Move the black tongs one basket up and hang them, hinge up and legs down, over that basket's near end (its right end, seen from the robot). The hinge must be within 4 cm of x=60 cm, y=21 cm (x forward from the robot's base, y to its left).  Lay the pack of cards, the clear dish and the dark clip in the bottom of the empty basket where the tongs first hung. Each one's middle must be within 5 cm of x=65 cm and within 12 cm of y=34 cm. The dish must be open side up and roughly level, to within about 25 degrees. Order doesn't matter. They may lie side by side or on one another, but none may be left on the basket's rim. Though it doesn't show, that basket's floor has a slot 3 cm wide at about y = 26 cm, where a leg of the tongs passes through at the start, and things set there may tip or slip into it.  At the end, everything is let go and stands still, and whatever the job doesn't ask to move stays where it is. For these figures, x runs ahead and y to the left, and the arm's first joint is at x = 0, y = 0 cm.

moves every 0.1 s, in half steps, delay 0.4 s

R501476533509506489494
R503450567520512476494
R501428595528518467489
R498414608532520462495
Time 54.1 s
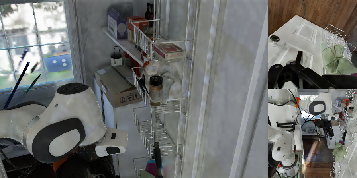C528 R480651372520598501437512576087e378569292

R494408611535522461489
R497406610537522462495
R500408607537522462488
R506408604537524462493
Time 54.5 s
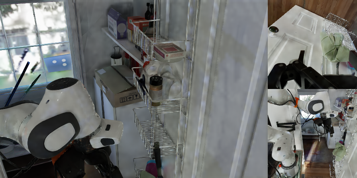C528 R481642385536593510444512582075e375571293

R512410602534524463489
R514408601534524463495
R516406601533524460488
R518406602532526457493
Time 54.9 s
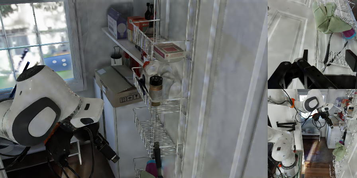C528 R480630403554581523454506589064e369573296

R519408599530524457485
R520410597530524457491
R525416590529522454492
R527422587528520451500
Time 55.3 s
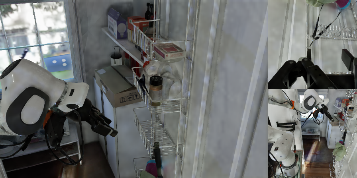C528 R480618419570565530464497593052e363577306

R531432577525518448500
R533442567524518447500
R529456544517514457500
R529462537514512458500
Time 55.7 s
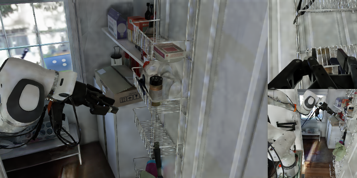C528 R482608432582547532470489595043e357583320

R527464534512510459500
R524466535513508462500
R521472527509508469500
R520476524509508471500
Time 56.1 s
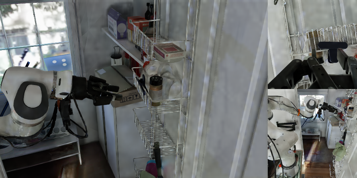C528 R486603440591527531473485595043e350594335

R516476523507506475500
R515478526507504475500
R515480526508504477500
R515482526508504477500
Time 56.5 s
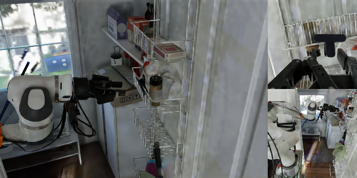C528 R489601444595512528474484595043e348606345

R515482526508504477500
R514484524507502479500
R511486520507502485500
R509488515505500489500
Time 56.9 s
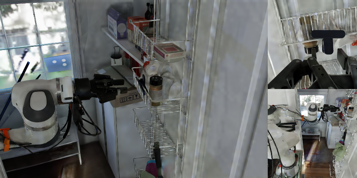C528 R490599446596503527474483595043e347614351

R505490513503500493500
R503492512504500495500
R503492512
R504494511
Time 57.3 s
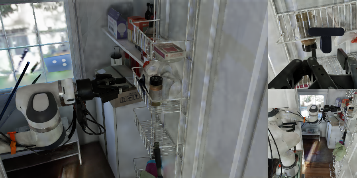C528 R491599447596497526474484595043e347619354

R506496507
R505498504
hold
hold
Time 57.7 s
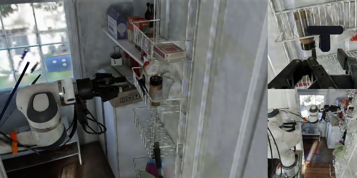C528 R491598448596496526473483595043e348621356

hold
hold
hold
hold
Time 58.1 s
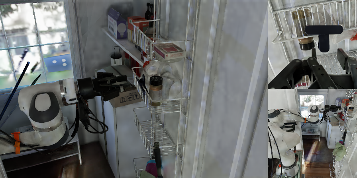C528 R492597449596494526474483595043e348623358

R520502505503498493500
R537504510505498485500
R541504507505500485500
R550504507503502484500
R543498511502502486500
R536494514503502488500
R526492511501500492500
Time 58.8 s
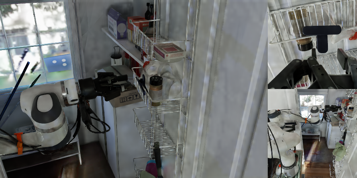C528 R496598450596491527472482594043e351626361

R519492511
R517494510
R518494508
R520494509
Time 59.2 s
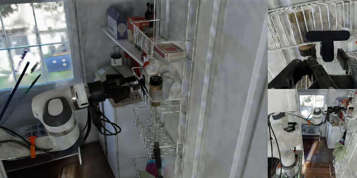C528 R501598451595486526471482594043e354630367

R520494509
R520496509
R514498508502500501493
R510498507502500501493
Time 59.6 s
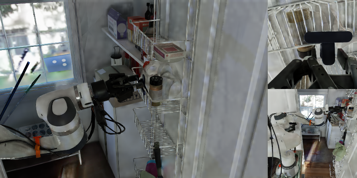C528 R504597452595485526471483594043e357631369

R504498506502500501494
R503498503
R503500503
hold
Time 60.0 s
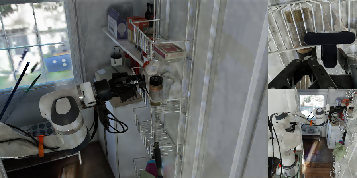C528 R505597452595484526471482594036e358631371

hold
hold
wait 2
R500500500500500500463
R500500500500500500464
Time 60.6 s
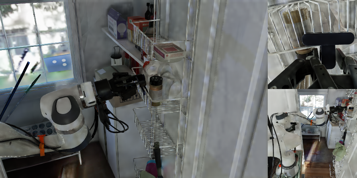C528 R506597453595484526471482594036e358632371

R500500500500500500466
R501500498500500500476
R501500498500500500476
R501500498500500500476
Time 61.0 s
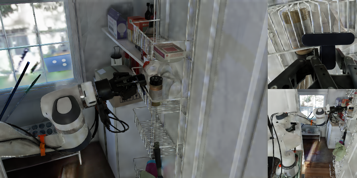C528 R506597453595484526471482594024e359632371

hold
hold
hold
hold
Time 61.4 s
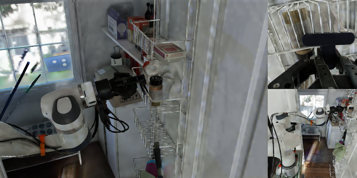C528 R506597453595484526471482594024e359630371

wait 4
R500484496
R501468494
R493440490498500504490
R487412490496500509490
R466416489490500522490
R442432492484500537490
R425468497478498549490
R420508503474496558490
R425546517472494562490
R432566524470492561490
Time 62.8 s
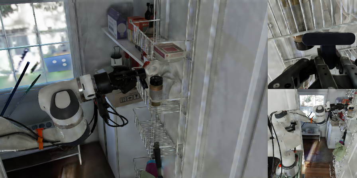C528 R502585451596489525474481595024e357619364

R449582536472492553490
R463588545476494544490
R471594551478494539490
R473596551481496533490
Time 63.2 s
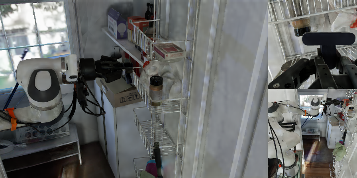C528 R491587451596514525478482596024e354602352

R473594551482496529490
R475590550483496528490
R485590548485496524490
R495590546488498521490
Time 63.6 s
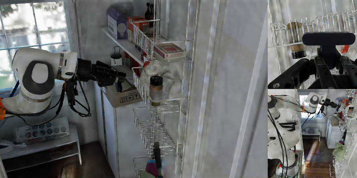C528 R486602458590536525479486597024e359591347

R501592542490498517490
R518588539491498509490
R530582535494498504490
R539576535
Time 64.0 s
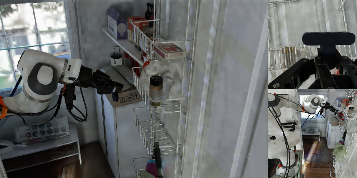C528 R484614463586545524479489597024e363589350

R558556537500498496490
R571538538499496493490
R581524539498496490490
R585516540498496490490
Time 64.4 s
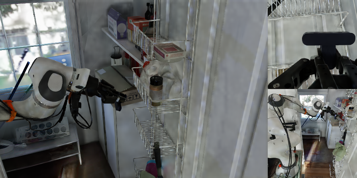C528 R489629468584549523479491597024e368591357

R587512541496496489490
R586510543494496489490
R570532540491494500490
R552556536486492511490
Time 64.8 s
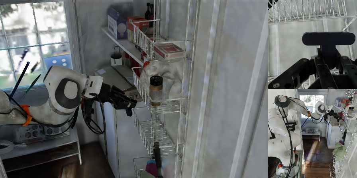C528 R500634471585548523479490597024e374593364

R529556533487492514490
R509558528487492520490
R492552523489492526490
R483550519488492527490
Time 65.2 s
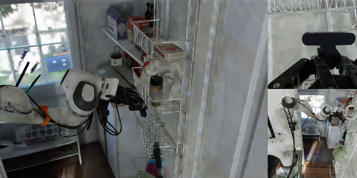C528 R515640474585549521479493598024e384595372

R481538513489492526490
R478530510489492524490
R476526509488494521490
R474524508489494519490
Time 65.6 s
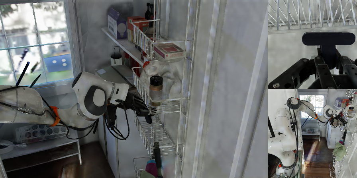C528 R517648476580556521479494598024e391595374

R473522507490494517490
R475520506491494516490
R476520505491494516490
R476518505489494515490
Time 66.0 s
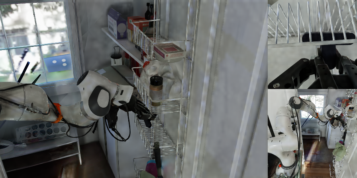C528 R517653476575563520479495598024e395593374

R478514505490494513490
R480506506491494509490
R480502506494494508490
R480500506493494506490
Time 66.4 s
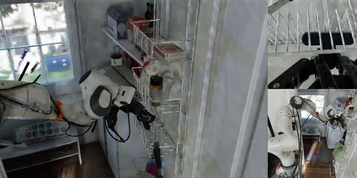C528 R516657476571568519478495598024e397591374

R480500506493494506490
R480500504493494506490
R485500504496496505490
R490498502
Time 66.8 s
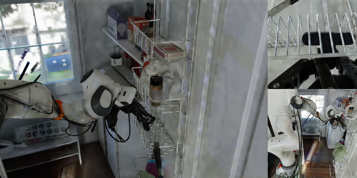C528 R516657476570569519478496597024e398591373

hold
hold
hold
hold
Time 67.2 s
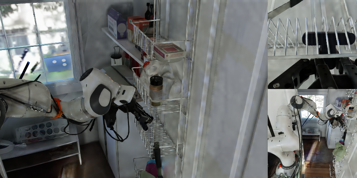C528 R513657477568571519476497597024e399590373

hold
hold
hold
R503500499499500497516
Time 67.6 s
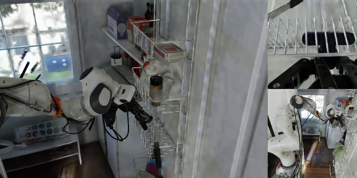C528 R513657477568571519476497597024e399589372

R503500499499500497516
R503500499499500497516
R503500499499500497510
hold
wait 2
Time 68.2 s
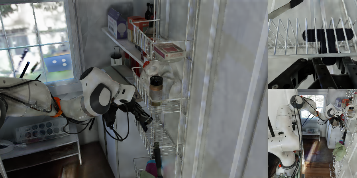C528 R513657477568571519476497597039e399589372

hold
hold
hold
hold
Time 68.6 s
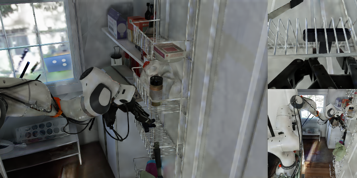C528 R513657477568571519476497597040e399590372

R490470498504502495500
R480442495507504490500
R449414486514506484500
R422402474520510480500
R397408456526512485500
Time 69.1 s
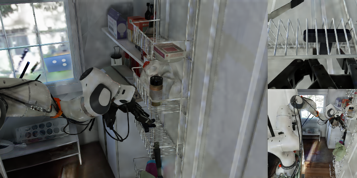C528 R513655477569570519476498597040e396589371

R384416441532512488500
R393422421535510496495
R406422407539508502495
R428422391540504513495
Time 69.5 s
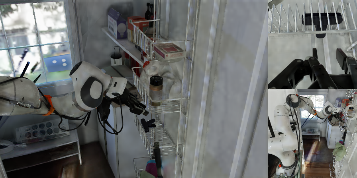C528 R505641476575563521478493597040e388588366

R443422382542500523500
R453428380545494531500
R455438381545490537500
R464450385541484540500
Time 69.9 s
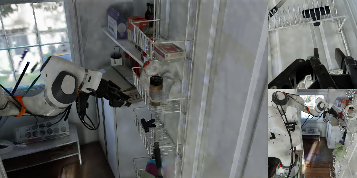C528 R489625466578556528481478596034e372583351

R473454389541480540500
R491458397542476538500
R504460403542474534500
R520464410541472531500
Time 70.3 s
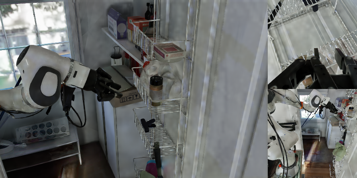C528 R482604445570556545484452586034e368575324

R530468417541470531500
R537468422540470529500
R542468427541470527500
R543466434539470526500
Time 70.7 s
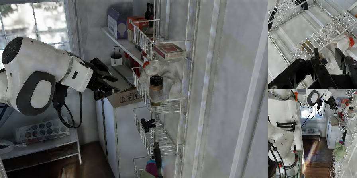C528 R483591431557553562483433573034e373570303

R539464437539468526500
R543466453539466526500
R546464470539464526500
R554468498537464525500
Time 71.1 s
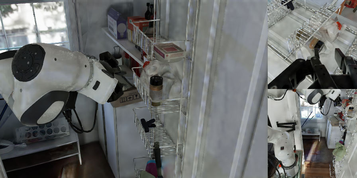C528 R492580417542543580483417554034e387569283

R562472519535464524500
R547486532525470518500
R557490545523472517500
R557494554521472516500
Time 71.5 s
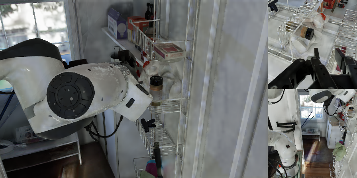C528 R502571407526529592487406532034e401571271

R560494557519474515500
R544502553513480510500
R539502550509484509500
R529502548507486508500
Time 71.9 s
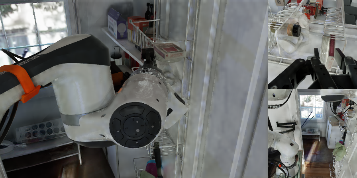C528 R512566407509514599492401514034e417571268

R527504547509486509500
R524506544507486508500
R521510542506488507500
R515510540504490506500
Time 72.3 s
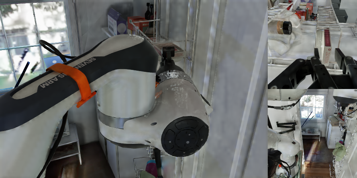C528 R519563409502507600495400508034e426571271

R513510541504490506500
R511510540504490506500
R511512540504490506500
R505514537503492503500
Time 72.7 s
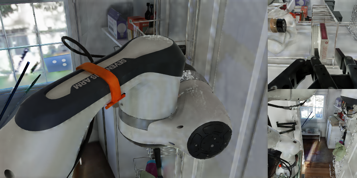C528 R523562411497502600498400502035e431570274

R499514537501494503500
R493514534
R492516533
R492518533
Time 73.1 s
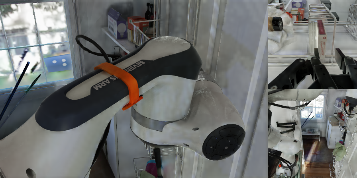C528 R526561411495500600499400500035e434570276

R492518533
R493518530
R497512521
R500506509
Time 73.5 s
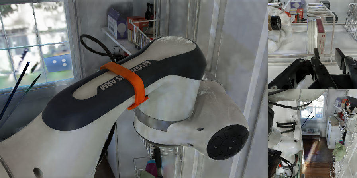C528 R526561413494499600499400499035e435569278

hold
R501498494
R499498493
R498498495
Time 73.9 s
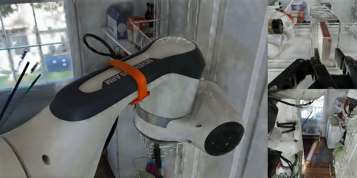C528 R525563417493501600500400501035e435569280

R495498496
R495498496
R495498496
R495498496
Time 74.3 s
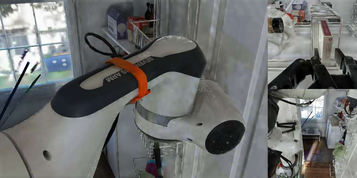C528 R526563416493500600500400500035e435568280

R495500498
R496502500
R496504500
R495504502
R495504502
R497504501
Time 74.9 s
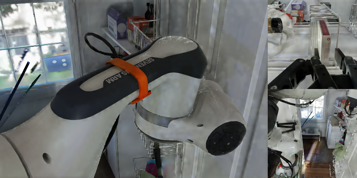C528 R526563416493500600500400500035e435568280

hold
hold
hold
hold
R496500509500496500500
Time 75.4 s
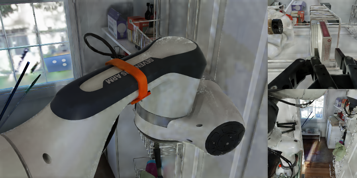C528 R525563416492500600500400500035e435569280

R490498517500490500500
R489498519500490500500
R496500523500492500500
R503498523
R506496525
R507496527
R509496528
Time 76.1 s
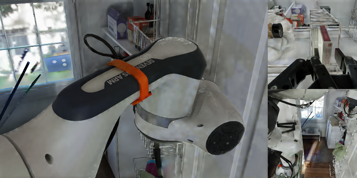C528 R522564418488499599501400499035e436569280

R512494523
R515494520
R518492514
R518492513
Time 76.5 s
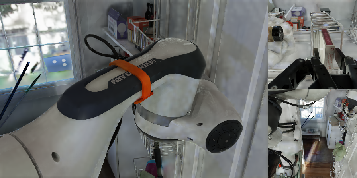C528 R521564420487499599501400499035e437569281

R517490512498502499487
R516488514498502499487
R512490512498502499467
R507494510498500499477
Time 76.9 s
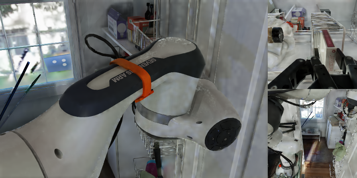C528 R521564420487499599501400499034e437569282

R506498507500500500478
R505498504499500502485
R504496502499500502485
R502496501500500500485
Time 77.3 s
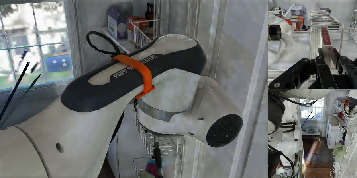C528 R523563422488500599500400500015e437568283

R502496501
R502496501
hold
hold
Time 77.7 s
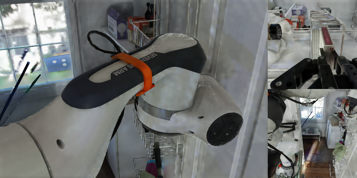C528 R523563422488500599500400500015e437568284

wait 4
R497494497507508503490
R492488494515514507490
R488492484514526504490
R484498471509536500490
R487502437502534496490
R489504407498530495490
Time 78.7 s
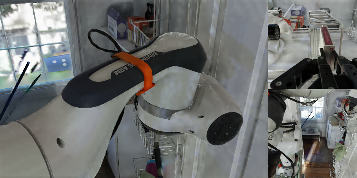C528 R523561423490496599503400496015e436568283

R490506406498520495490
R487510396491520496490
R483516392485522495490
R480518397478522495490
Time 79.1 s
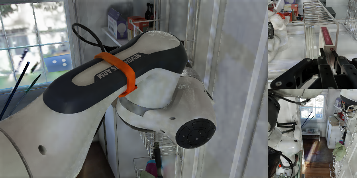C528 R523560420504495600503400495015e432568278

R460524412471528496490
R442530428465532500490
R422538454460536502490
R411544473457538503490
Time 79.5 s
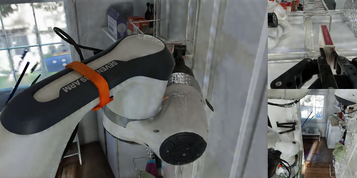C528 R524560406514499599502400498015e422570272

R409550483457540503490
R410552486458542501490
R414554488458544501490
R418554487461546500490
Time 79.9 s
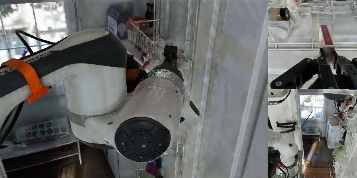C528 R516562399530517594508402516015e403570273

R420560493462550501490
R422566498464552502490
R429574508467552501490
R435578513469552501490
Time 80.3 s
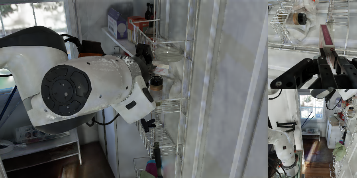C528 R505567401543534583516406530015e385570281

R455568502474542499490
R463566505479542497490
R468566508481542498490
R472564509482542496490
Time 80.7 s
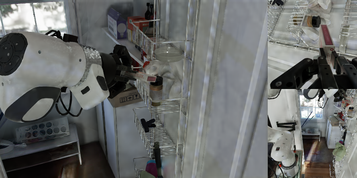C528 R494574407558546567529411536015e368575294

R473568516480544495490
R475568522480546495490
R479562521481544494490
R485564524482544492490
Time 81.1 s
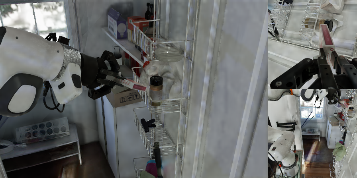C528 R487582414565552555539415535015e357581306

R492568523483542488490
R496572524483542488490
R505556509486534487490
R511556509487532485490
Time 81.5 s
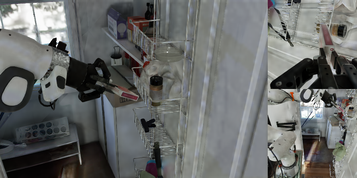C528 R480592422571557541547418531015e350589317

R517562512488532482490
R516574518488532482490
R520560509488528482490
R525564509489526480490
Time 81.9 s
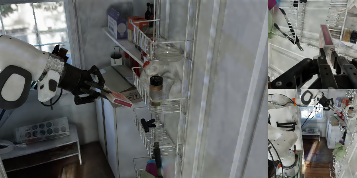C528 R476602429576557530552418525015e346597328

R528566510490526478490
R529578518492526479490
R531562509491524481490
R536564512492524479490
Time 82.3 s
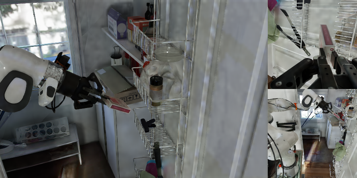C528 R474610435580555524552417521015e344603334

R539568515493524477490
R540578522495526478490
R540564513494522480490
R562560513492520479490
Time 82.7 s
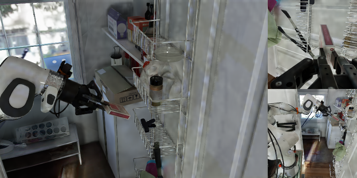C528 R473621441584552517549415516015e343611341

R583556511492518479490
R598560515491518481490e538560587
R588546509492514483490e534544572
R600534507490510483490
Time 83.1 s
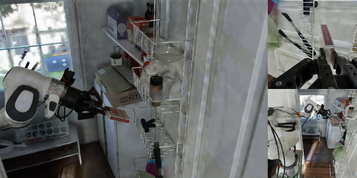C528 R473629447587548513547412512015e344617347

R609526505490506483490
R620526506490506483490
R606524499489506484490
R607536502489504491490
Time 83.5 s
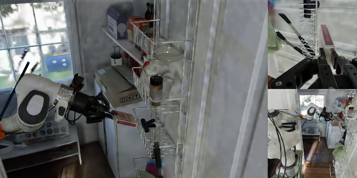C528 R481635451589546508545411510015e347622356

R604544503489502495490
R598548502488502497490
R594554500486502507490
R586552499485500513490e567460545
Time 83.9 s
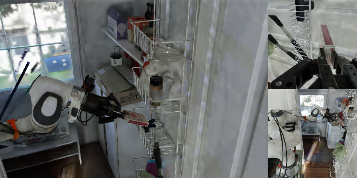C528 R492637454590542507542410509015e353623363

R575550499485498519490e566448538
R565546496485498519490
R552540492486498516490
R546540490484498517490
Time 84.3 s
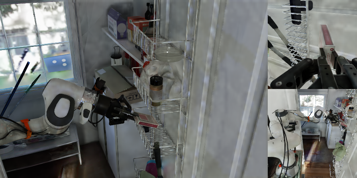C528 R502641456590544505543410510015e360622369

R543542486483498519490
R544544485480500520490
R544544485482500520490
R546542485481500522490
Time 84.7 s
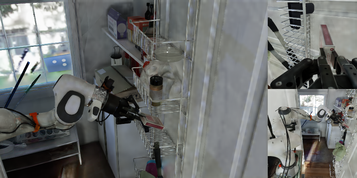C528 R507642458586550506550414511015e366616373

R544542485482500520490
R539540482483498514490
R532538482484498511490
R500500500500500500490
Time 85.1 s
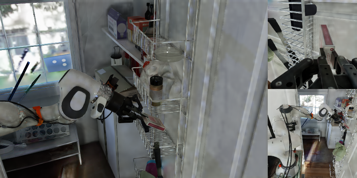C528 R510643459581558505558419513015e370611373

R500500500500500500490
hold
R507514490
R516526479493502501490
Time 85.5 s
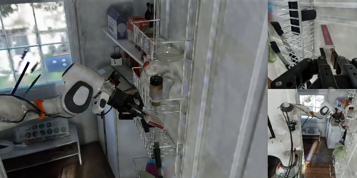C528 R508641462579561507560421512015e372608373

R523532473491504500490
R525532474491504500490
R520526480492502499490
R513514490493500497490
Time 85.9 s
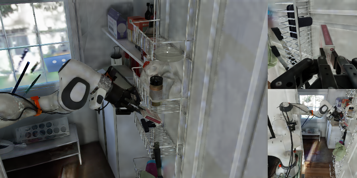C528 R506639464579561510560421510015e372608373

R506504496495498496490
R502496501
R501494503
R501494503
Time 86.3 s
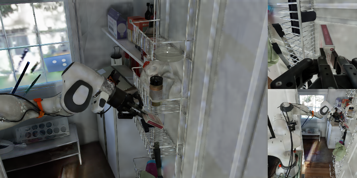C528 R509643461578562507561422511015e373608373

R501494503
R500494500
R500494500
R498496499
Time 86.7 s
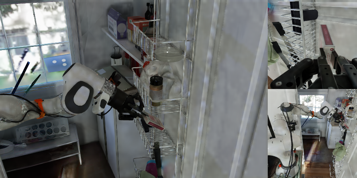C528 R509643461578562507561422512015e373608374

R499496497
R499498497
R499498497
hold
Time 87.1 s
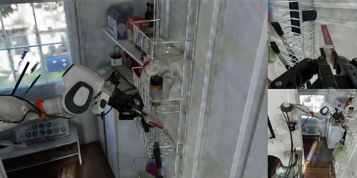C528 R509643462579561507560421513015e372609374

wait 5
R499504497498502499490
R497510492497502497490
R496514489495502496490
R494518489494502493490
R496516489494502493490
R500516489495502491490
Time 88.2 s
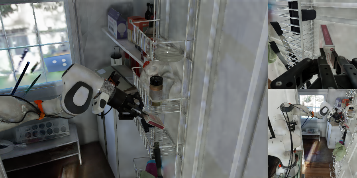C528 R509643461580560506559420513015e372609374

R505516489495502491490
R508514486495500491490
R510516487494500493490
R509516489496500494490
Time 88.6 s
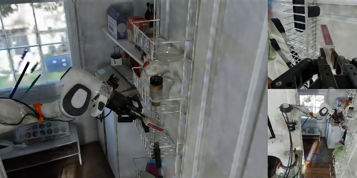C528 R508644459581559504557419514015e370611373

R509516491495500496490
R510516491
R510518491495500496490
R513518490
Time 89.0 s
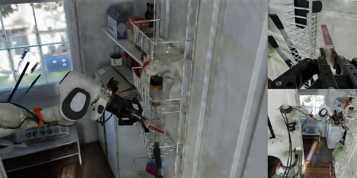C528 R509646457583556502555418516015e369614374

R512518492
R513518495496500500490
R517518497496500505490
R520516500494500508490
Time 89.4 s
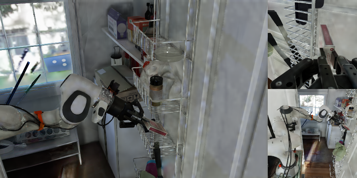C528 R510647455584554501553417517015e368615374

R522518501495500511490
R524520504493498515490
R523520508494498519490
R520520513494496524490
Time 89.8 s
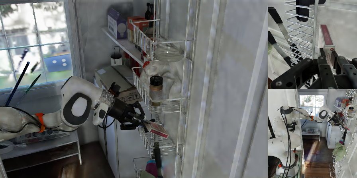C528 R512648453584554500553417517015e369616375

R517518516493496525490
R510516517495496522490
R503514519496496518490
R497512516497496516490
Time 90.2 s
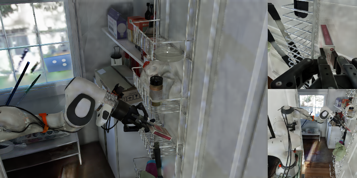C528 R515650452583556498555419519015e371615376

R495514515496498514490
R495514515496498514490
R496514514496498514490
R499510513498498510490
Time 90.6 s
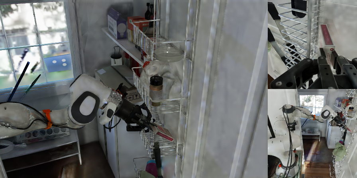C528 R517650452581558498558420519015e374612376

R501504507499498508490
R500504504
hold
hold
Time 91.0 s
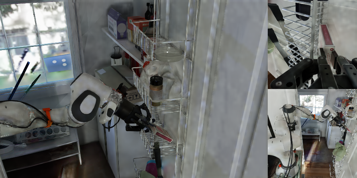C528 R516651454579561497561423521015e375611377

hold
hold
hold
hold
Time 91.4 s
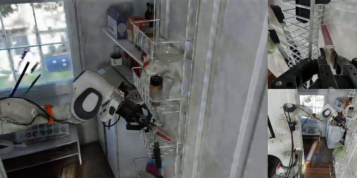C528 R516651454577564498563425521015e377609377

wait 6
R500500496
R502500496
R502500496
R502500496
R502500496
R502500496
R502502496
R502502496
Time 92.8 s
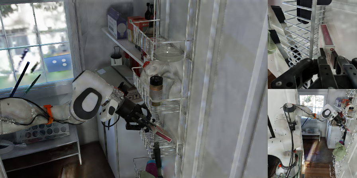C528 R516651455578563498562424522015e376610377

R502502496
R497496501
R495492506504500500490
R491486511
R488482517
R489482515
R492482514
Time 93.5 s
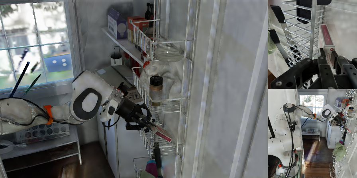C528 R516651455578563498562424521015e376610377

R495482511
R498482510
R498482510
R498482510
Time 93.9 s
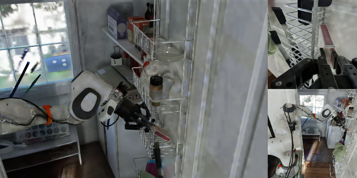C528 R515651455578563498562424520015e376610376

R498484510
R498490510
R499496506
hold
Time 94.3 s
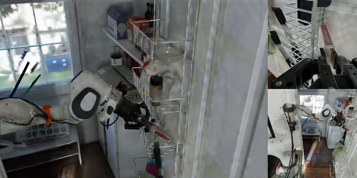C528 R515650455578563498562424520015e376610376

hold
hold
hold
hold
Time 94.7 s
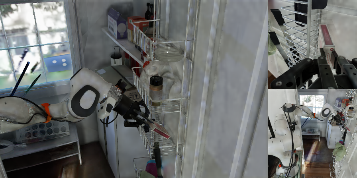C528 R514649456578563499562424520015e376610376

hold
hold
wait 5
R498502504502498501514
R498502504502498501512
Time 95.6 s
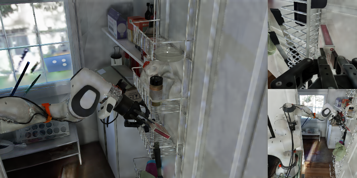C528 R515649456578563498562424520015e376610376

R499502502502498501512
R499502502502498501505
R501502503
hold
hold
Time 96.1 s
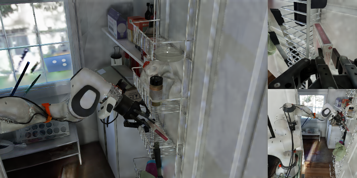C528 R514649456578563499562424520027e376610376

hold
hold
hold
hold
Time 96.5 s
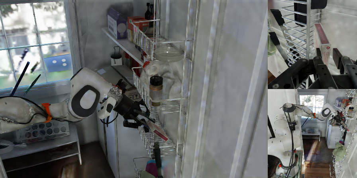C528 R514649456578563499562424519027e376610376

R483490494505500485500
R466480493509498471500
R439468484509500465500
R419458470509504465500
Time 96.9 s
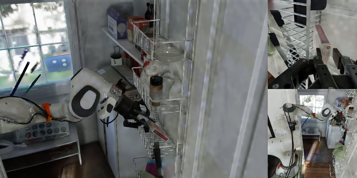C528 R515649457578562500561423519027e375610376

R415450464506506468500
R406434456497500477494
R406412451489496484494
R431390447477488488495
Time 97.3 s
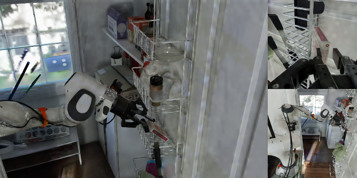C528 R508646458585553505552416518027e368613372

R454380446466482493500
R475382449458480496500
R484390453453478501500
R486394459453476503500
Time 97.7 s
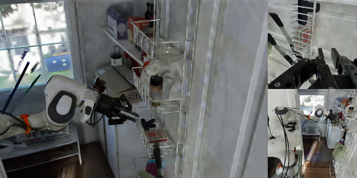C528 R496637456588547508544413522020e358616366

R481396463452474505500
R478396466453472507500
R474396469453472507500
R477394472451472507500e524416445
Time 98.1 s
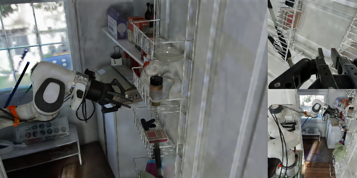C528 R494616450589544510535419548020e356607358

R481392474451474507500
R485388476449474506500
R489384475448476503500
R492380474448476503500
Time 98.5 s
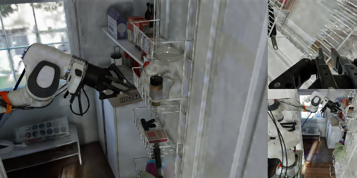C528 R492600447587547513526433569020e358597352

R494378473448478503500
R498374475448478503500
R501372474447478500500
R503368473447480500500
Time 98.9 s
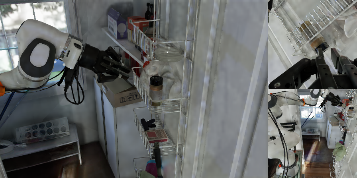C528 R492585445586549514516449584020e363588348

R508366473448480499500
R520364474448482499500
R532362477448482499500
R555396490459488499500
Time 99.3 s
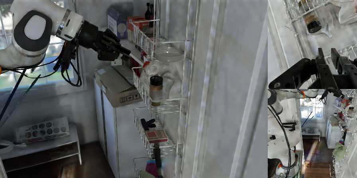C528 R493565442585552512502475597020e372579345

R572424500471492500500
R583450504479498502500
R584476507486502502500
R577490508490504502500
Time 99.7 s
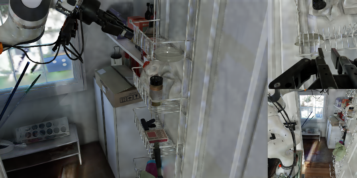C528 R499549441584553509491497600020e385573346

R565500507490506502500
R543502506493506501500
R523514504492506503500
R508524501492504503500
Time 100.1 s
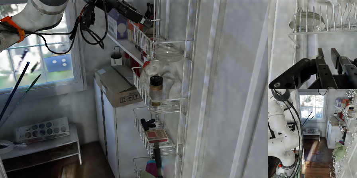C528 R514546443583555509488501599020e399572351

R499532502493504506500
R497532501493504506500
R498534499493504506500
R502534496493504506500
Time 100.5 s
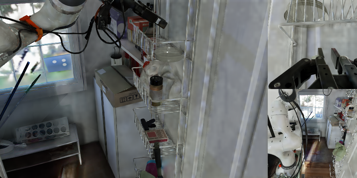C528 R521547444583555508489502599020e405572354

R502534496493504506500
R502532496494504504500
R501532498494504504500
R500528500494504504500
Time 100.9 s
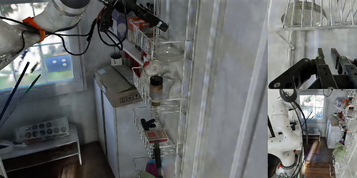C528 R521550445582556508489502599020e405573355

R497522501495502502500
R496516498
R495512498
R495512498
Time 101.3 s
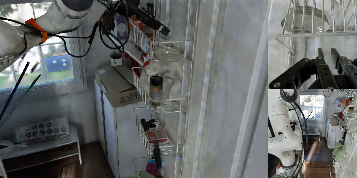C528 R522553445581558507489503599020e406573355

R495512498
R494510499
R494508499
R494506499
R495504498
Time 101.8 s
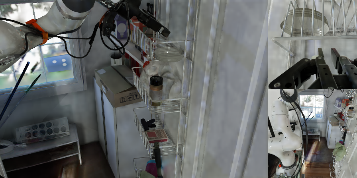C528 R523554445581558507489504599020e406573355

R498502495
R499498493
R501496492
R501496494
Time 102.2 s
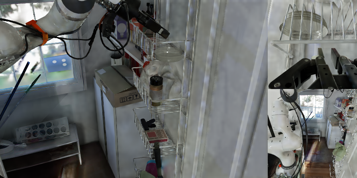C528 R522555446581558506489505599020e405573355

R500496496
R499496497
hold
hold
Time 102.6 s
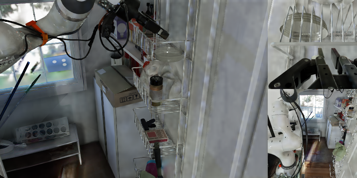C528 R522555445581559505490505599020e405573355

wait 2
R505514502501502503500
R511526505499502506500
R515536507499502506500
R517538510501500507500
R519536511501500507500
R517532512501500507500
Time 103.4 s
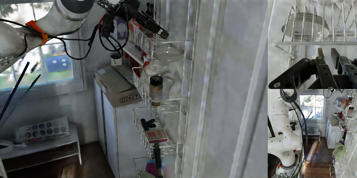C528 R522557444580559504491506599020e405573356

R516528514504498506500
R513526515504498506500
R511526514504498506500
R511524516504498506500
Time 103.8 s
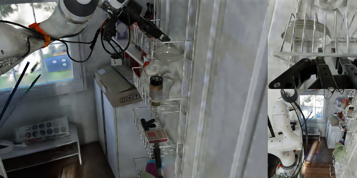C528 R524561444579561502491507599020e406574356

R511518514502498505500
R510514513
R508510512
R502508514
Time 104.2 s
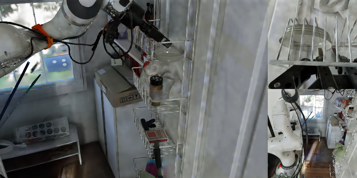C528 R525563444578563502492507599020e406574357

R502506514
R502506514
R501506513
R500504509
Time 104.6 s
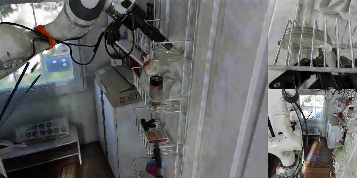C528 R525564444578563502492507599020e407574357

R499500506
R498500504500498500479
R499498502500498500479
R499498502500500500481
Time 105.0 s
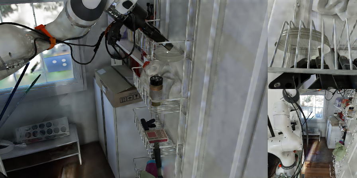C528 R526565445577564503491506599020e408574357

R500498500500500500492
R501498498500500500495
hold
hold
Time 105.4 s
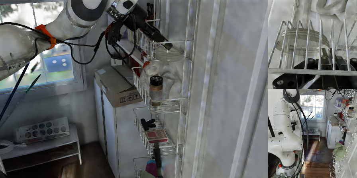C528 R526565446577564503490506599004e408574358

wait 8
R493486510501500498496
R485474524502500495496
R475456541504500491496
R469442554504500486496
R478422545508502473496
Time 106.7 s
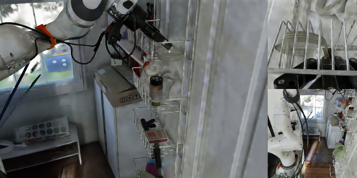C528 R526565446577564504490506599004e408575358

R491404531511504461496
R483384514512504459496
R471364500511506461496
R443394490509504471496
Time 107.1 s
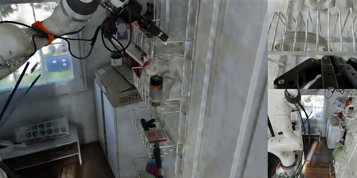C528 R521555452581558507488505599004e409576360

R423426485506504481496
R410460482505504489496
R435486484502504495496
R437508479503506499496
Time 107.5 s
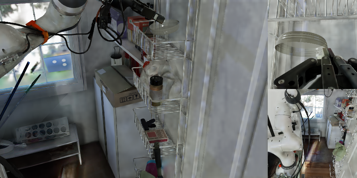C528 R516539453589545509489503599004e406577361

R439520475502506501496
R428526470501508503496
R443522475502506501496
R449540482501506503496
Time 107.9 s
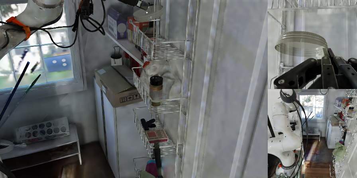C528 R504535453590543510488502599004e398576358

R458562486500506504496e437506479
R459578488498508505496e434510477
R466592493499508506496
R473602501501506507496
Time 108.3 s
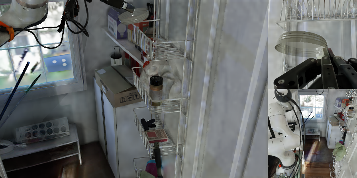C528 R493538451589545510488502599004e391576354

R481606503500506509496
R493580501502504505496
R497578503504502506496
R496582509504500506496
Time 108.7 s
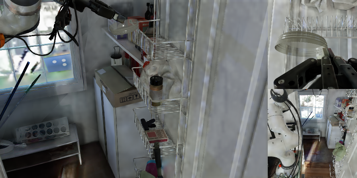C528 R487548452587548507489504599004e385576352

R494592513503500508496
R495574511505500504496
R493578515505500504496
R493586516505500504496
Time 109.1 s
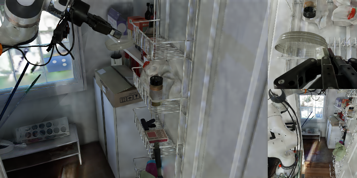C528 R485562453585553504491506599004e381578352

R489600519504500506496
R493580516505500504496
R493582515
R496586514506498501496
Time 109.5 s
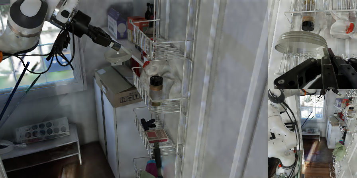C528 R484571454583556504491507599004e378579351

R496600514506498501496
R496580509
R499584506506500496496
R502588505507500494496
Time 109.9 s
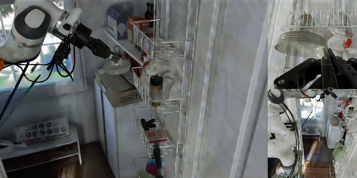C528 R483582456581558503491507599004e376580351

R502602505508498493496
R501582503507500494496e461528500
R502584501506500492496e458534501
R502586501507500490496
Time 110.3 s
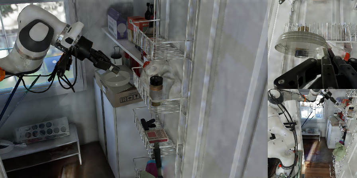C528 R483594457581558503491507599004e373582351

R504596500508498488496
R503578499507500490496
R508580497507500490496
R511582500508498488496
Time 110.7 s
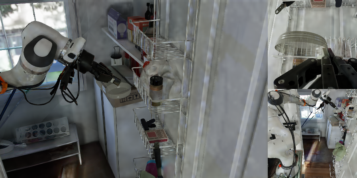C528 R483606458582557504491506599004e369586352

R514594502508498488496
R513574501507498490496
R534562507508500488496
R555552514508500488496
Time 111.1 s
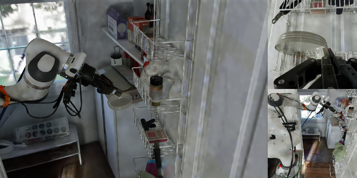C528 R485619458584553504491506599004e365591354

R572554519509498489496
R586542523508498488496
R592528526508498488496
R590516529508498488496
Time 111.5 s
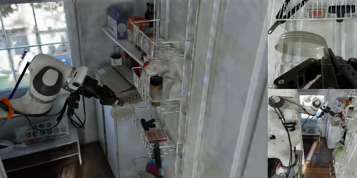C528 R488627459586550505492505600004e365594357

R561506530508498493496
R559510535507496494496
R559514540506496496496
R565520540506496496496
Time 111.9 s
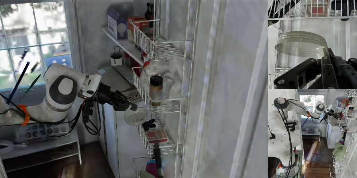C528 R504633460589546504493505600004e371598366

R560544538504496502496
R551564534502496510496
R532566532501494512496
R511566529500494515496e534502517
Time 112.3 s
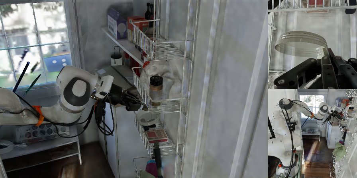C528 R514635463589545504493504600004e378600372

R498558525499492517496e525496507
R488550523499492517496
R485542519500494515496
R483536514500496515496
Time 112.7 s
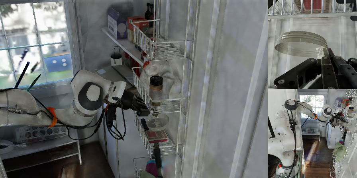C528 R521645464586550503494505600004e384601376

R482530512501496513496
R480526511501496513496
R480524511501496513496
R480524511501496513496
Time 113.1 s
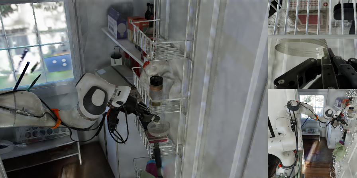C528 R522651465584554503493506600004e387602378

R481522509501496513496
R481520509501496513496
R481514509501496512496
R481508509502496510496
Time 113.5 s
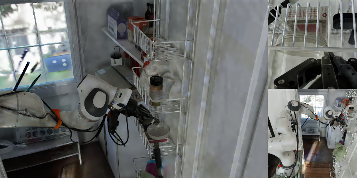C528 R521654466582557503493506600004e388602378

R481506509502496510496
R480504511502496510496
R481506509503496508496
R481504509501496507496
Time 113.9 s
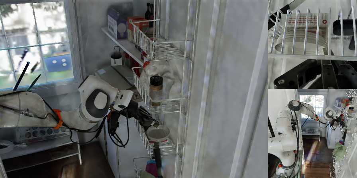C528 R521656465581558502492507599004e389602378

R483504508501498507496
R487502505
R493500501
hold
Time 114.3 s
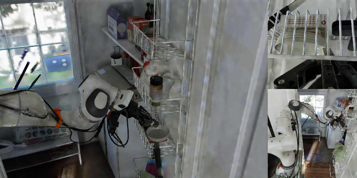C528 R521656466580560503491506599004e389601378

hold
hold
hold
hold
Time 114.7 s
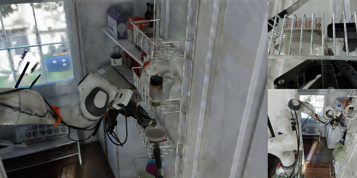C528 R519656467578562504491505599004e390599377

hold
hold
R503500499499500497514
R503500499499500497512
R503500499499500497511
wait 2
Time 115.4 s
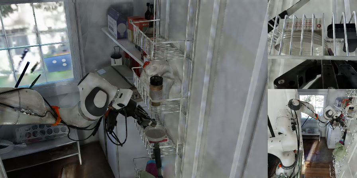C528 R519656467578562504491505599004e390599377

hold
hold
hold
hold
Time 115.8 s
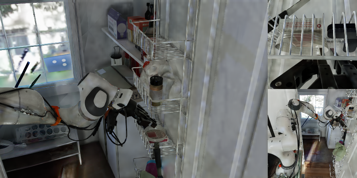C528 R519657467578562504491505599016e390599377

hold
R503496499
R493472497502500496500
R485448495503500493500
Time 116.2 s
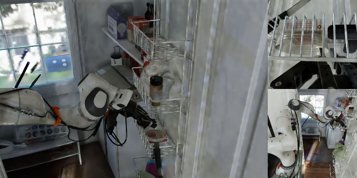C528 R519657467578562504491506599016e390599377

R462426477508500488500
R441414456512500483500
R442440428521498487500
R453468409527496493500
R470496395532496497500
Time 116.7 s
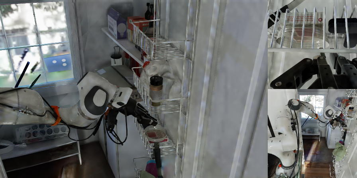C528 R518649466581558505490505599016e385598374

R483510387534496502510
R483516387537496506510
R479518390540494509508
R479520420531496509500
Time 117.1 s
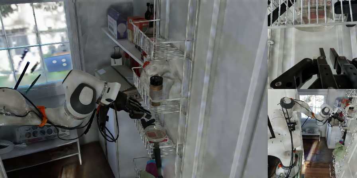C528 R512640455586550512489495599016e375595366

R476522421531496509500
R477520420533494508500
R479516414534494507500
R481518426527496508500
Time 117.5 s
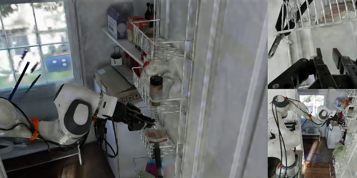C528 R512639442586547520487483598026e370591359

R482520433525496509500
R482518446525496509500
R485516450523496508500
R485516454520498509500
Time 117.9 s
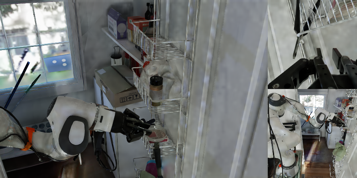C528 R510639431586544528485471594026e367587352

R487516461518498508500
R486514467516498507500
R486514472515498507500
R488514473515498507500
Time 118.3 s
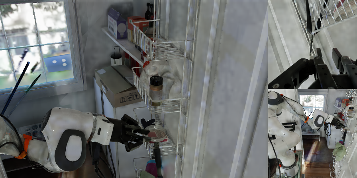C528 R510639424585542532483463591026e368584348

R489514475513498506500
R489514475513498506500
R489514480511500505500
R491514485508500506500
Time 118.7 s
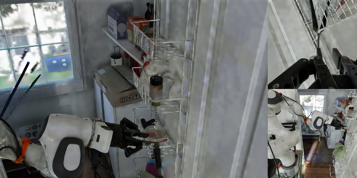C528 R509639421584541535483459589026e369581345

R491512490508500506500
R493512492508500506500
R493512492506500505500
R493512492506500505500
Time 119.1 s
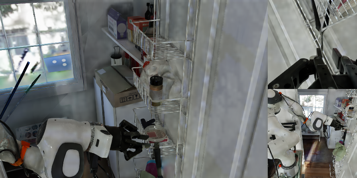C528 R509640418584540537482457588026e369580343

R492512494505500504500
R495508498
R496504498
hold
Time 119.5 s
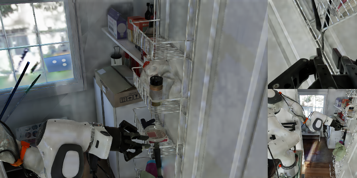C528 R508640418584541537483455588026e370579343

hold
hold
hold
hold
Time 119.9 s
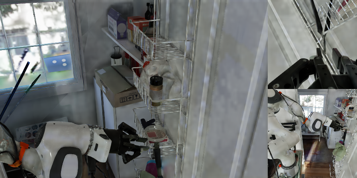C528 R507642417583541538484453587026e370578342

hold
R517504510
R529510518499500497500
R540514522
R545516527
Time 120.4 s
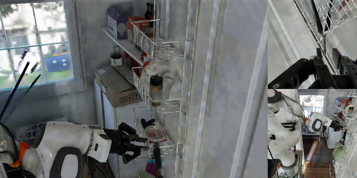C528 R507641417583541538484453587026e371578343

R537512525
R531510525
R524510524
R524510524
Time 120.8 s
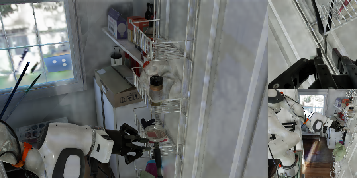C528 R510643418584540537483454587026e373579345

R525512522
R525512522
R525512522
R521510521
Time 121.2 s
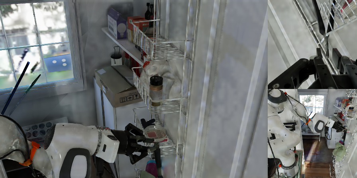C528 R514644420584540537484454587026e377579349

R516508518498496499494
R512508516497496501494
R509508515497496501495
R506508516
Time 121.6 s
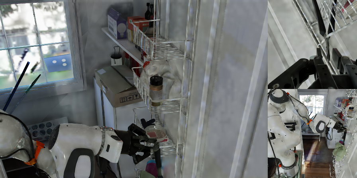C528 R516645421584540537484453587025e379579351

R506506516
R508506512
R506504507
R503502503
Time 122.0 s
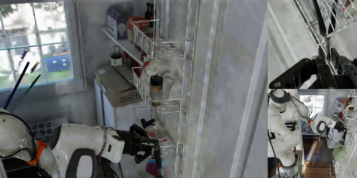C528 R517645421584540537483454587019e380579352

hold
hold
R497500501502502501480
R498500499500502500480
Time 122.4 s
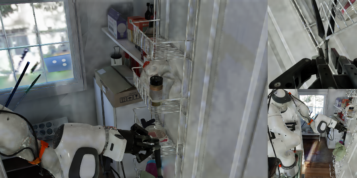C528 R518646422583541538482455588019e381579353

R498500499500502500482
R499500497500500500493
R499500497500500500495
R499500497498500499495
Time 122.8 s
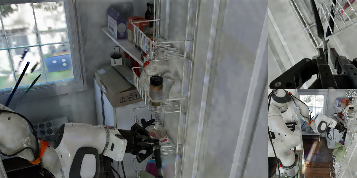C528 R518646423583541538482454587007e382578353

R499500497498500499495
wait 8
R500486491502502496495
R503472484505502494495
R505456474508502493495
R508444467511502490495
R512428453508500493495
R515416443502496496495
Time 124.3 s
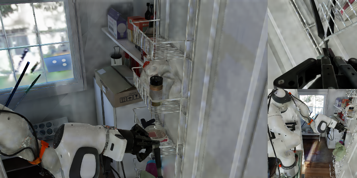C528 R518644422583540538482454587005e381578352

R513400436493494501495
R511398437488490508495
R503394449484488511495
R498394460482488512495
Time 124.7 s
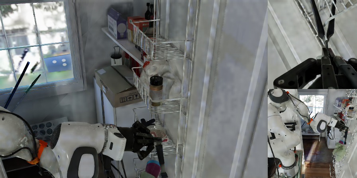C528 R519635417585535538481453586005e379576346

R493388471479488508495
R492376479478490505495
R490364483480492500495
R490358483484496497495
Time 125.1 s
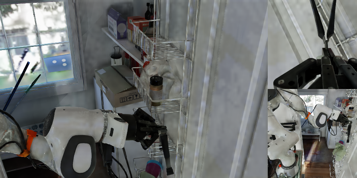C528 R520613406583539539478459588005e376570326

R490358478485496495495
R491360476485498493495
R495364467485498493495
R497366462485498493495
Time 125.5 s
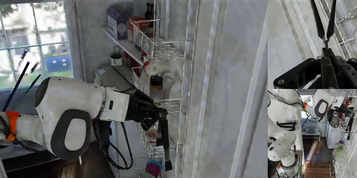C528 R518592402582541539474466590005e374569313

R501368459485496493495
R502368457485496493495
R499366469484496493495
R496364480484498493495
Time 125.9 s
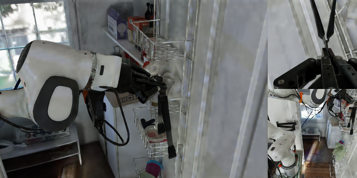C528 R516573397584539537473471592005e371571307

R489362500486498492495
R487362514486500492495
R487362529486502492495
R493364541485504493495
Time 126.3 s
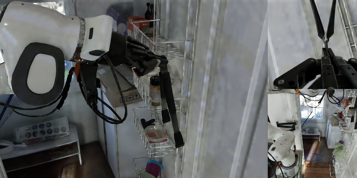C528 R514551390586536536471478593005e370572304

R495378566485504495495
R498390587485504495495e578460566
R507444597486504498495e567466561
R512494600488502501495
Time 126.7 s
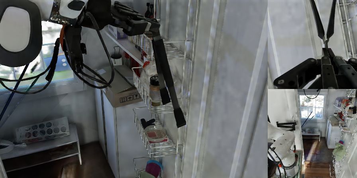C528 R507528391589532533470485594005e372570307

R520522583492502503495
R522546564492504503495
R520554548490506502495
R517556540490506502495
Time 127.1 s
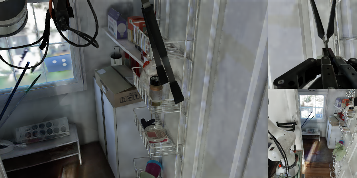C528 R502519404590531530471492595005e375568313

R516546527493506501495
R517544521493504501495
R517540516494504499495
R515538515494504499495
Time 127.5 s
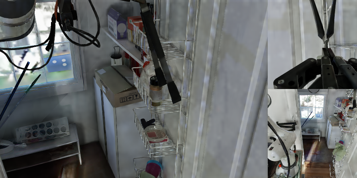C528 R502525411591532528472496596005e377568316

R513534515496504500495
R513530515
R514528513496504498495
R515528511
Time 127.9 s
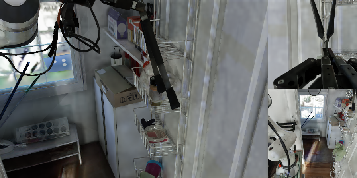C528 R502530413591533526473499596005e376568317

R515528511
R515524511
R516516509
R516510507
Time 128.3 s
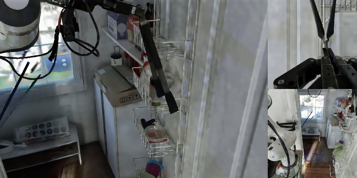C528 R502533414591534524474501597005e375569318

R516508507
R518506508
R518508508
R516506507
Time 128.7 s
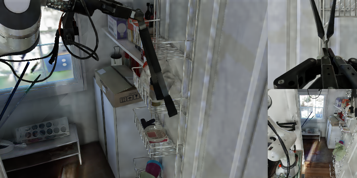C528 R502535415591534524474501597005e375569318

R511506505
R505502504
hold
hold
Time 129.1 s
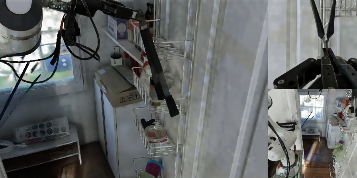C528 R503535415592533523475502597005e375569319

hold
R501518503496500500495
R505536504494500499495
R505560509492500499495
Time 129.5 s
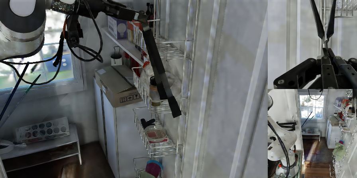C528 R504537416592533523475502597005e375569320

R506574511492502499495
R507584514491504496495
R506588516490506493495
R504568506493506492495
R507598508490508498495
R513626510488508501495
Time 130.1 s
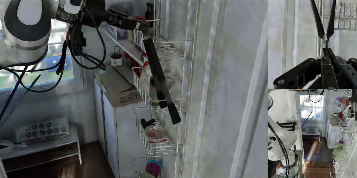C528 R505545419592532523474506596005e373570321

R516634507489508506495
R523664508489508510495
R524664500490508517495
R528664497490508522495
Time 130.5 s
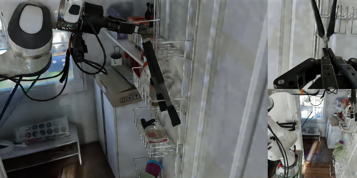C528 R504545422595523522476509597005e370573325

R527664493490508526495
R529664493490506528495
R528662495490506528495
R529662498490506528495
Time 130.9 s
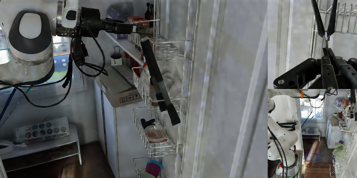C528 R503545423596517521477511597005e368575327

R528662497490506528495
R528662497490506528495
R528662497490504528495
R527662499490504528495
R528662497490504528495
R528662497490506528495
R528662497490506528495
R500500500500500500495
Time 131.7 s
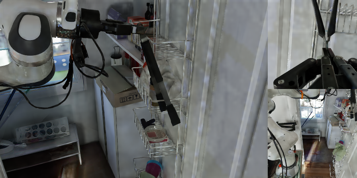C528 R503545423596517520478511597005e367575328

hold
R499492497
R499492497
R498480490502502501495
R497470481504502500495
R500462471508502501495
R503460464510502502495
R501468468510502502495
R499478473507500503495
R498486479506498505495
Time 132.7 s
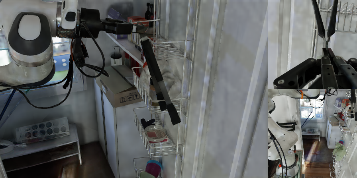C528 R504543422597516520478510597005e367575328

R498488479506496505495
R499492482506496505495
R499498488506496505495
R498502495504496506495
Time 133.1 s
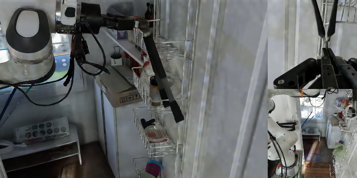C528 R505540418597515519480507598005e367575326

R496506498502496505495
R496504498502496505495
R496504498502496505495
R496504498503496503495
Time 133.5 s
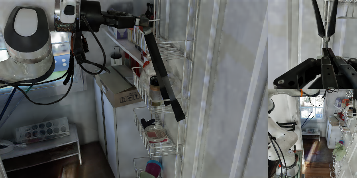C528 R505538416597514519480505598005e367575325

hold
hold
hold
hold
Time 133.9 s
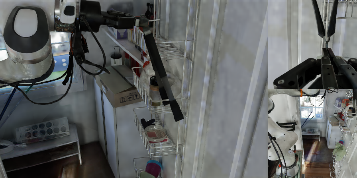C528 R505538416597516521479503598005e367575325

hold
hold
R501520503
R502542505498500499495
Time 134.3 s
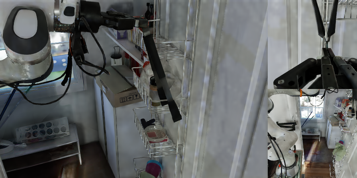C528 R505539415596516522478503597005e367574324

R505566509
R503580512496502498495
R503586519494506493495
R501586522492510488495
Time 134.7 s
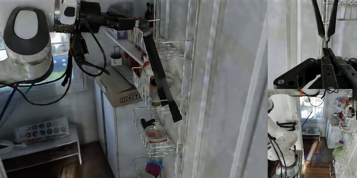C528 R505541416596516522477503597005e367575324

R502564516495512487495
R504566511496512485495
R506568507498512484495
R507560503499510487495
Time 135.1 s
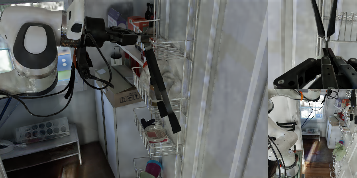C528 R506555421595518524475507596005e365577327

R515568505500512491495
R522572505497512497495
R520554505499512497495
R534554507497516507495
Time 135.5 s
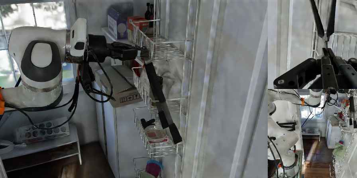C528 R507566424596516522477509597005e363580333

R545554511493520515495
R557560515489526524495
R563558521488526532495
R553538519490522526495
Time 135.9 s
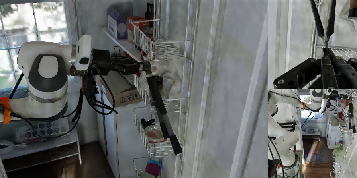C528 R509575425596518519479510597005e363582337

R545532516494516524495
R538530513495510522495
R531532509494508519495
R521524507495506515495
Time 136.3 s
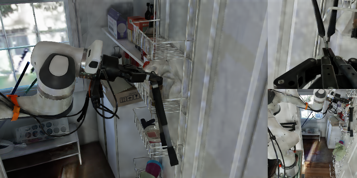C528 R515585426595530508488514598005e369579341

R515520505497506512495
R510518502497506507495
R508516501498506505495
R507516499498506505495
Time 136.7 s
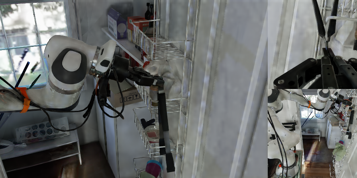C528 R520590427592538505488515598005e376575342

R508516497498506504495
R508520497498504504495
R508520497498504504495
R505516498
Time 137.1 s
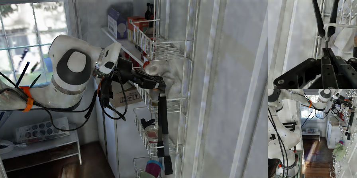C528 R521593428591541505487515598005e378574341

R505510498
R504506500
R504506500
R504504500
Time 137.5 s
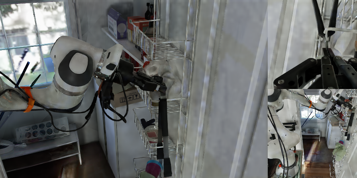C528 R521595428590543505487514598005e379573341

R503504499
hold
hold
R500494500
R498494499
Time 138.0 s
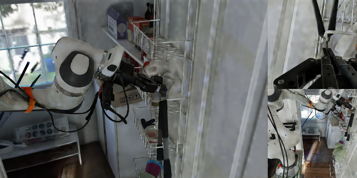C528 R522596427590543505488515598005e379573342

R498494499
R498494499
R498496499
hold
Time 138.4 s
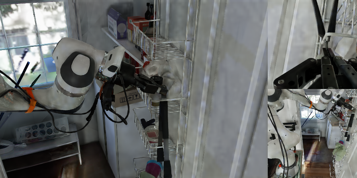C528 R522596427590544504488515598005e380573342

hold
hold
R500498500500500500521
R500498500500500500521
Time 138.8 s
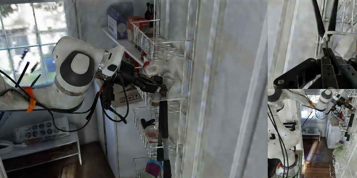C528 R522596427590544504489515598005e380573342

R500500500500500500521
R500500500500500500518
R502504496500500500508
R502506496
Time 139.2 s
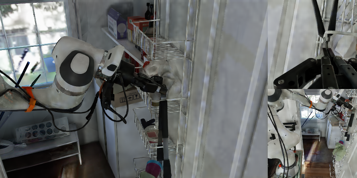C528 R522596428590543504489515598007e379573342

R502506496
R502506496
R501506498
R501506498
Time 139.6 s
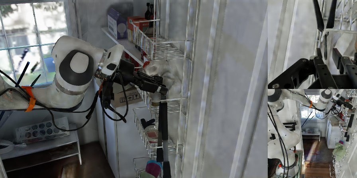C528 R522595428590543504489515598026e379573342

R501506498
R500504500
R472490499
R450476499
R435468497
R443472494
R449476491
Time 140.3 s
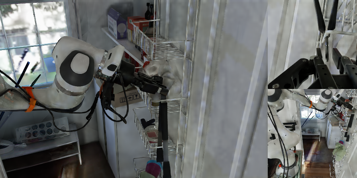C528 R521595428590543504489515598026e378574341

R458482486
R463484485
R467486485
R471486487
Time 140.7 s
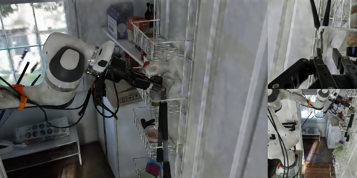C528 R513591429590542504489514598026e375575339

R474488489
R475490487
R477490488494500504500
R476490489494498504500
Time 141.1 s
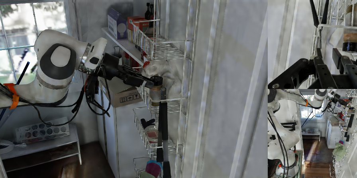C528 R510589428591542504489513599026e372575337

R481492489
R486492492
R491494491
R493496490
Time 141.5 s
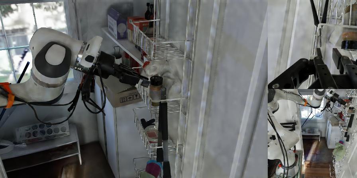C528 R507589428591542503490514599026e371576336

R495496491
R495496491
R494498493
R495500496
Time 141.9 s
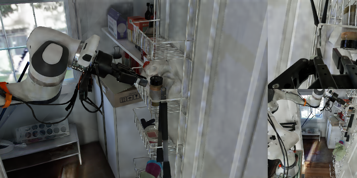C528 R506588428590542503490514598026e370576335

hold
hold
R502504501
hold
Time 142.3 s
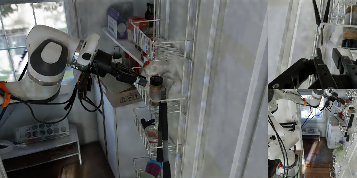C528 R505587427590543503489515598026e370576335

hold
hold
hold
hold
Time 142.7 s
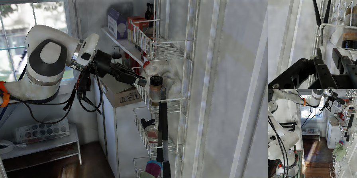C528 R505587426590544503489516598026e370576334

hold
hold
hold
hold
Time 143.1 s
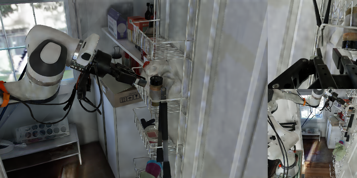C528 R505587426590544503489516598026e370576334

hold
hold
hold
hold
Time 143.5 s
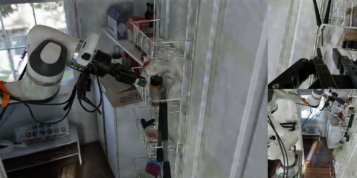C528 R505588426590544503489516598026e370576334

hold
hold
hold
hold
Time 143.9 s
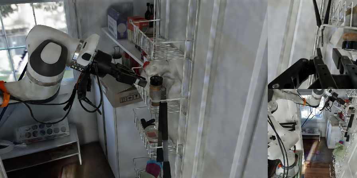C528 R505588426590544503489516598026e370576334

done
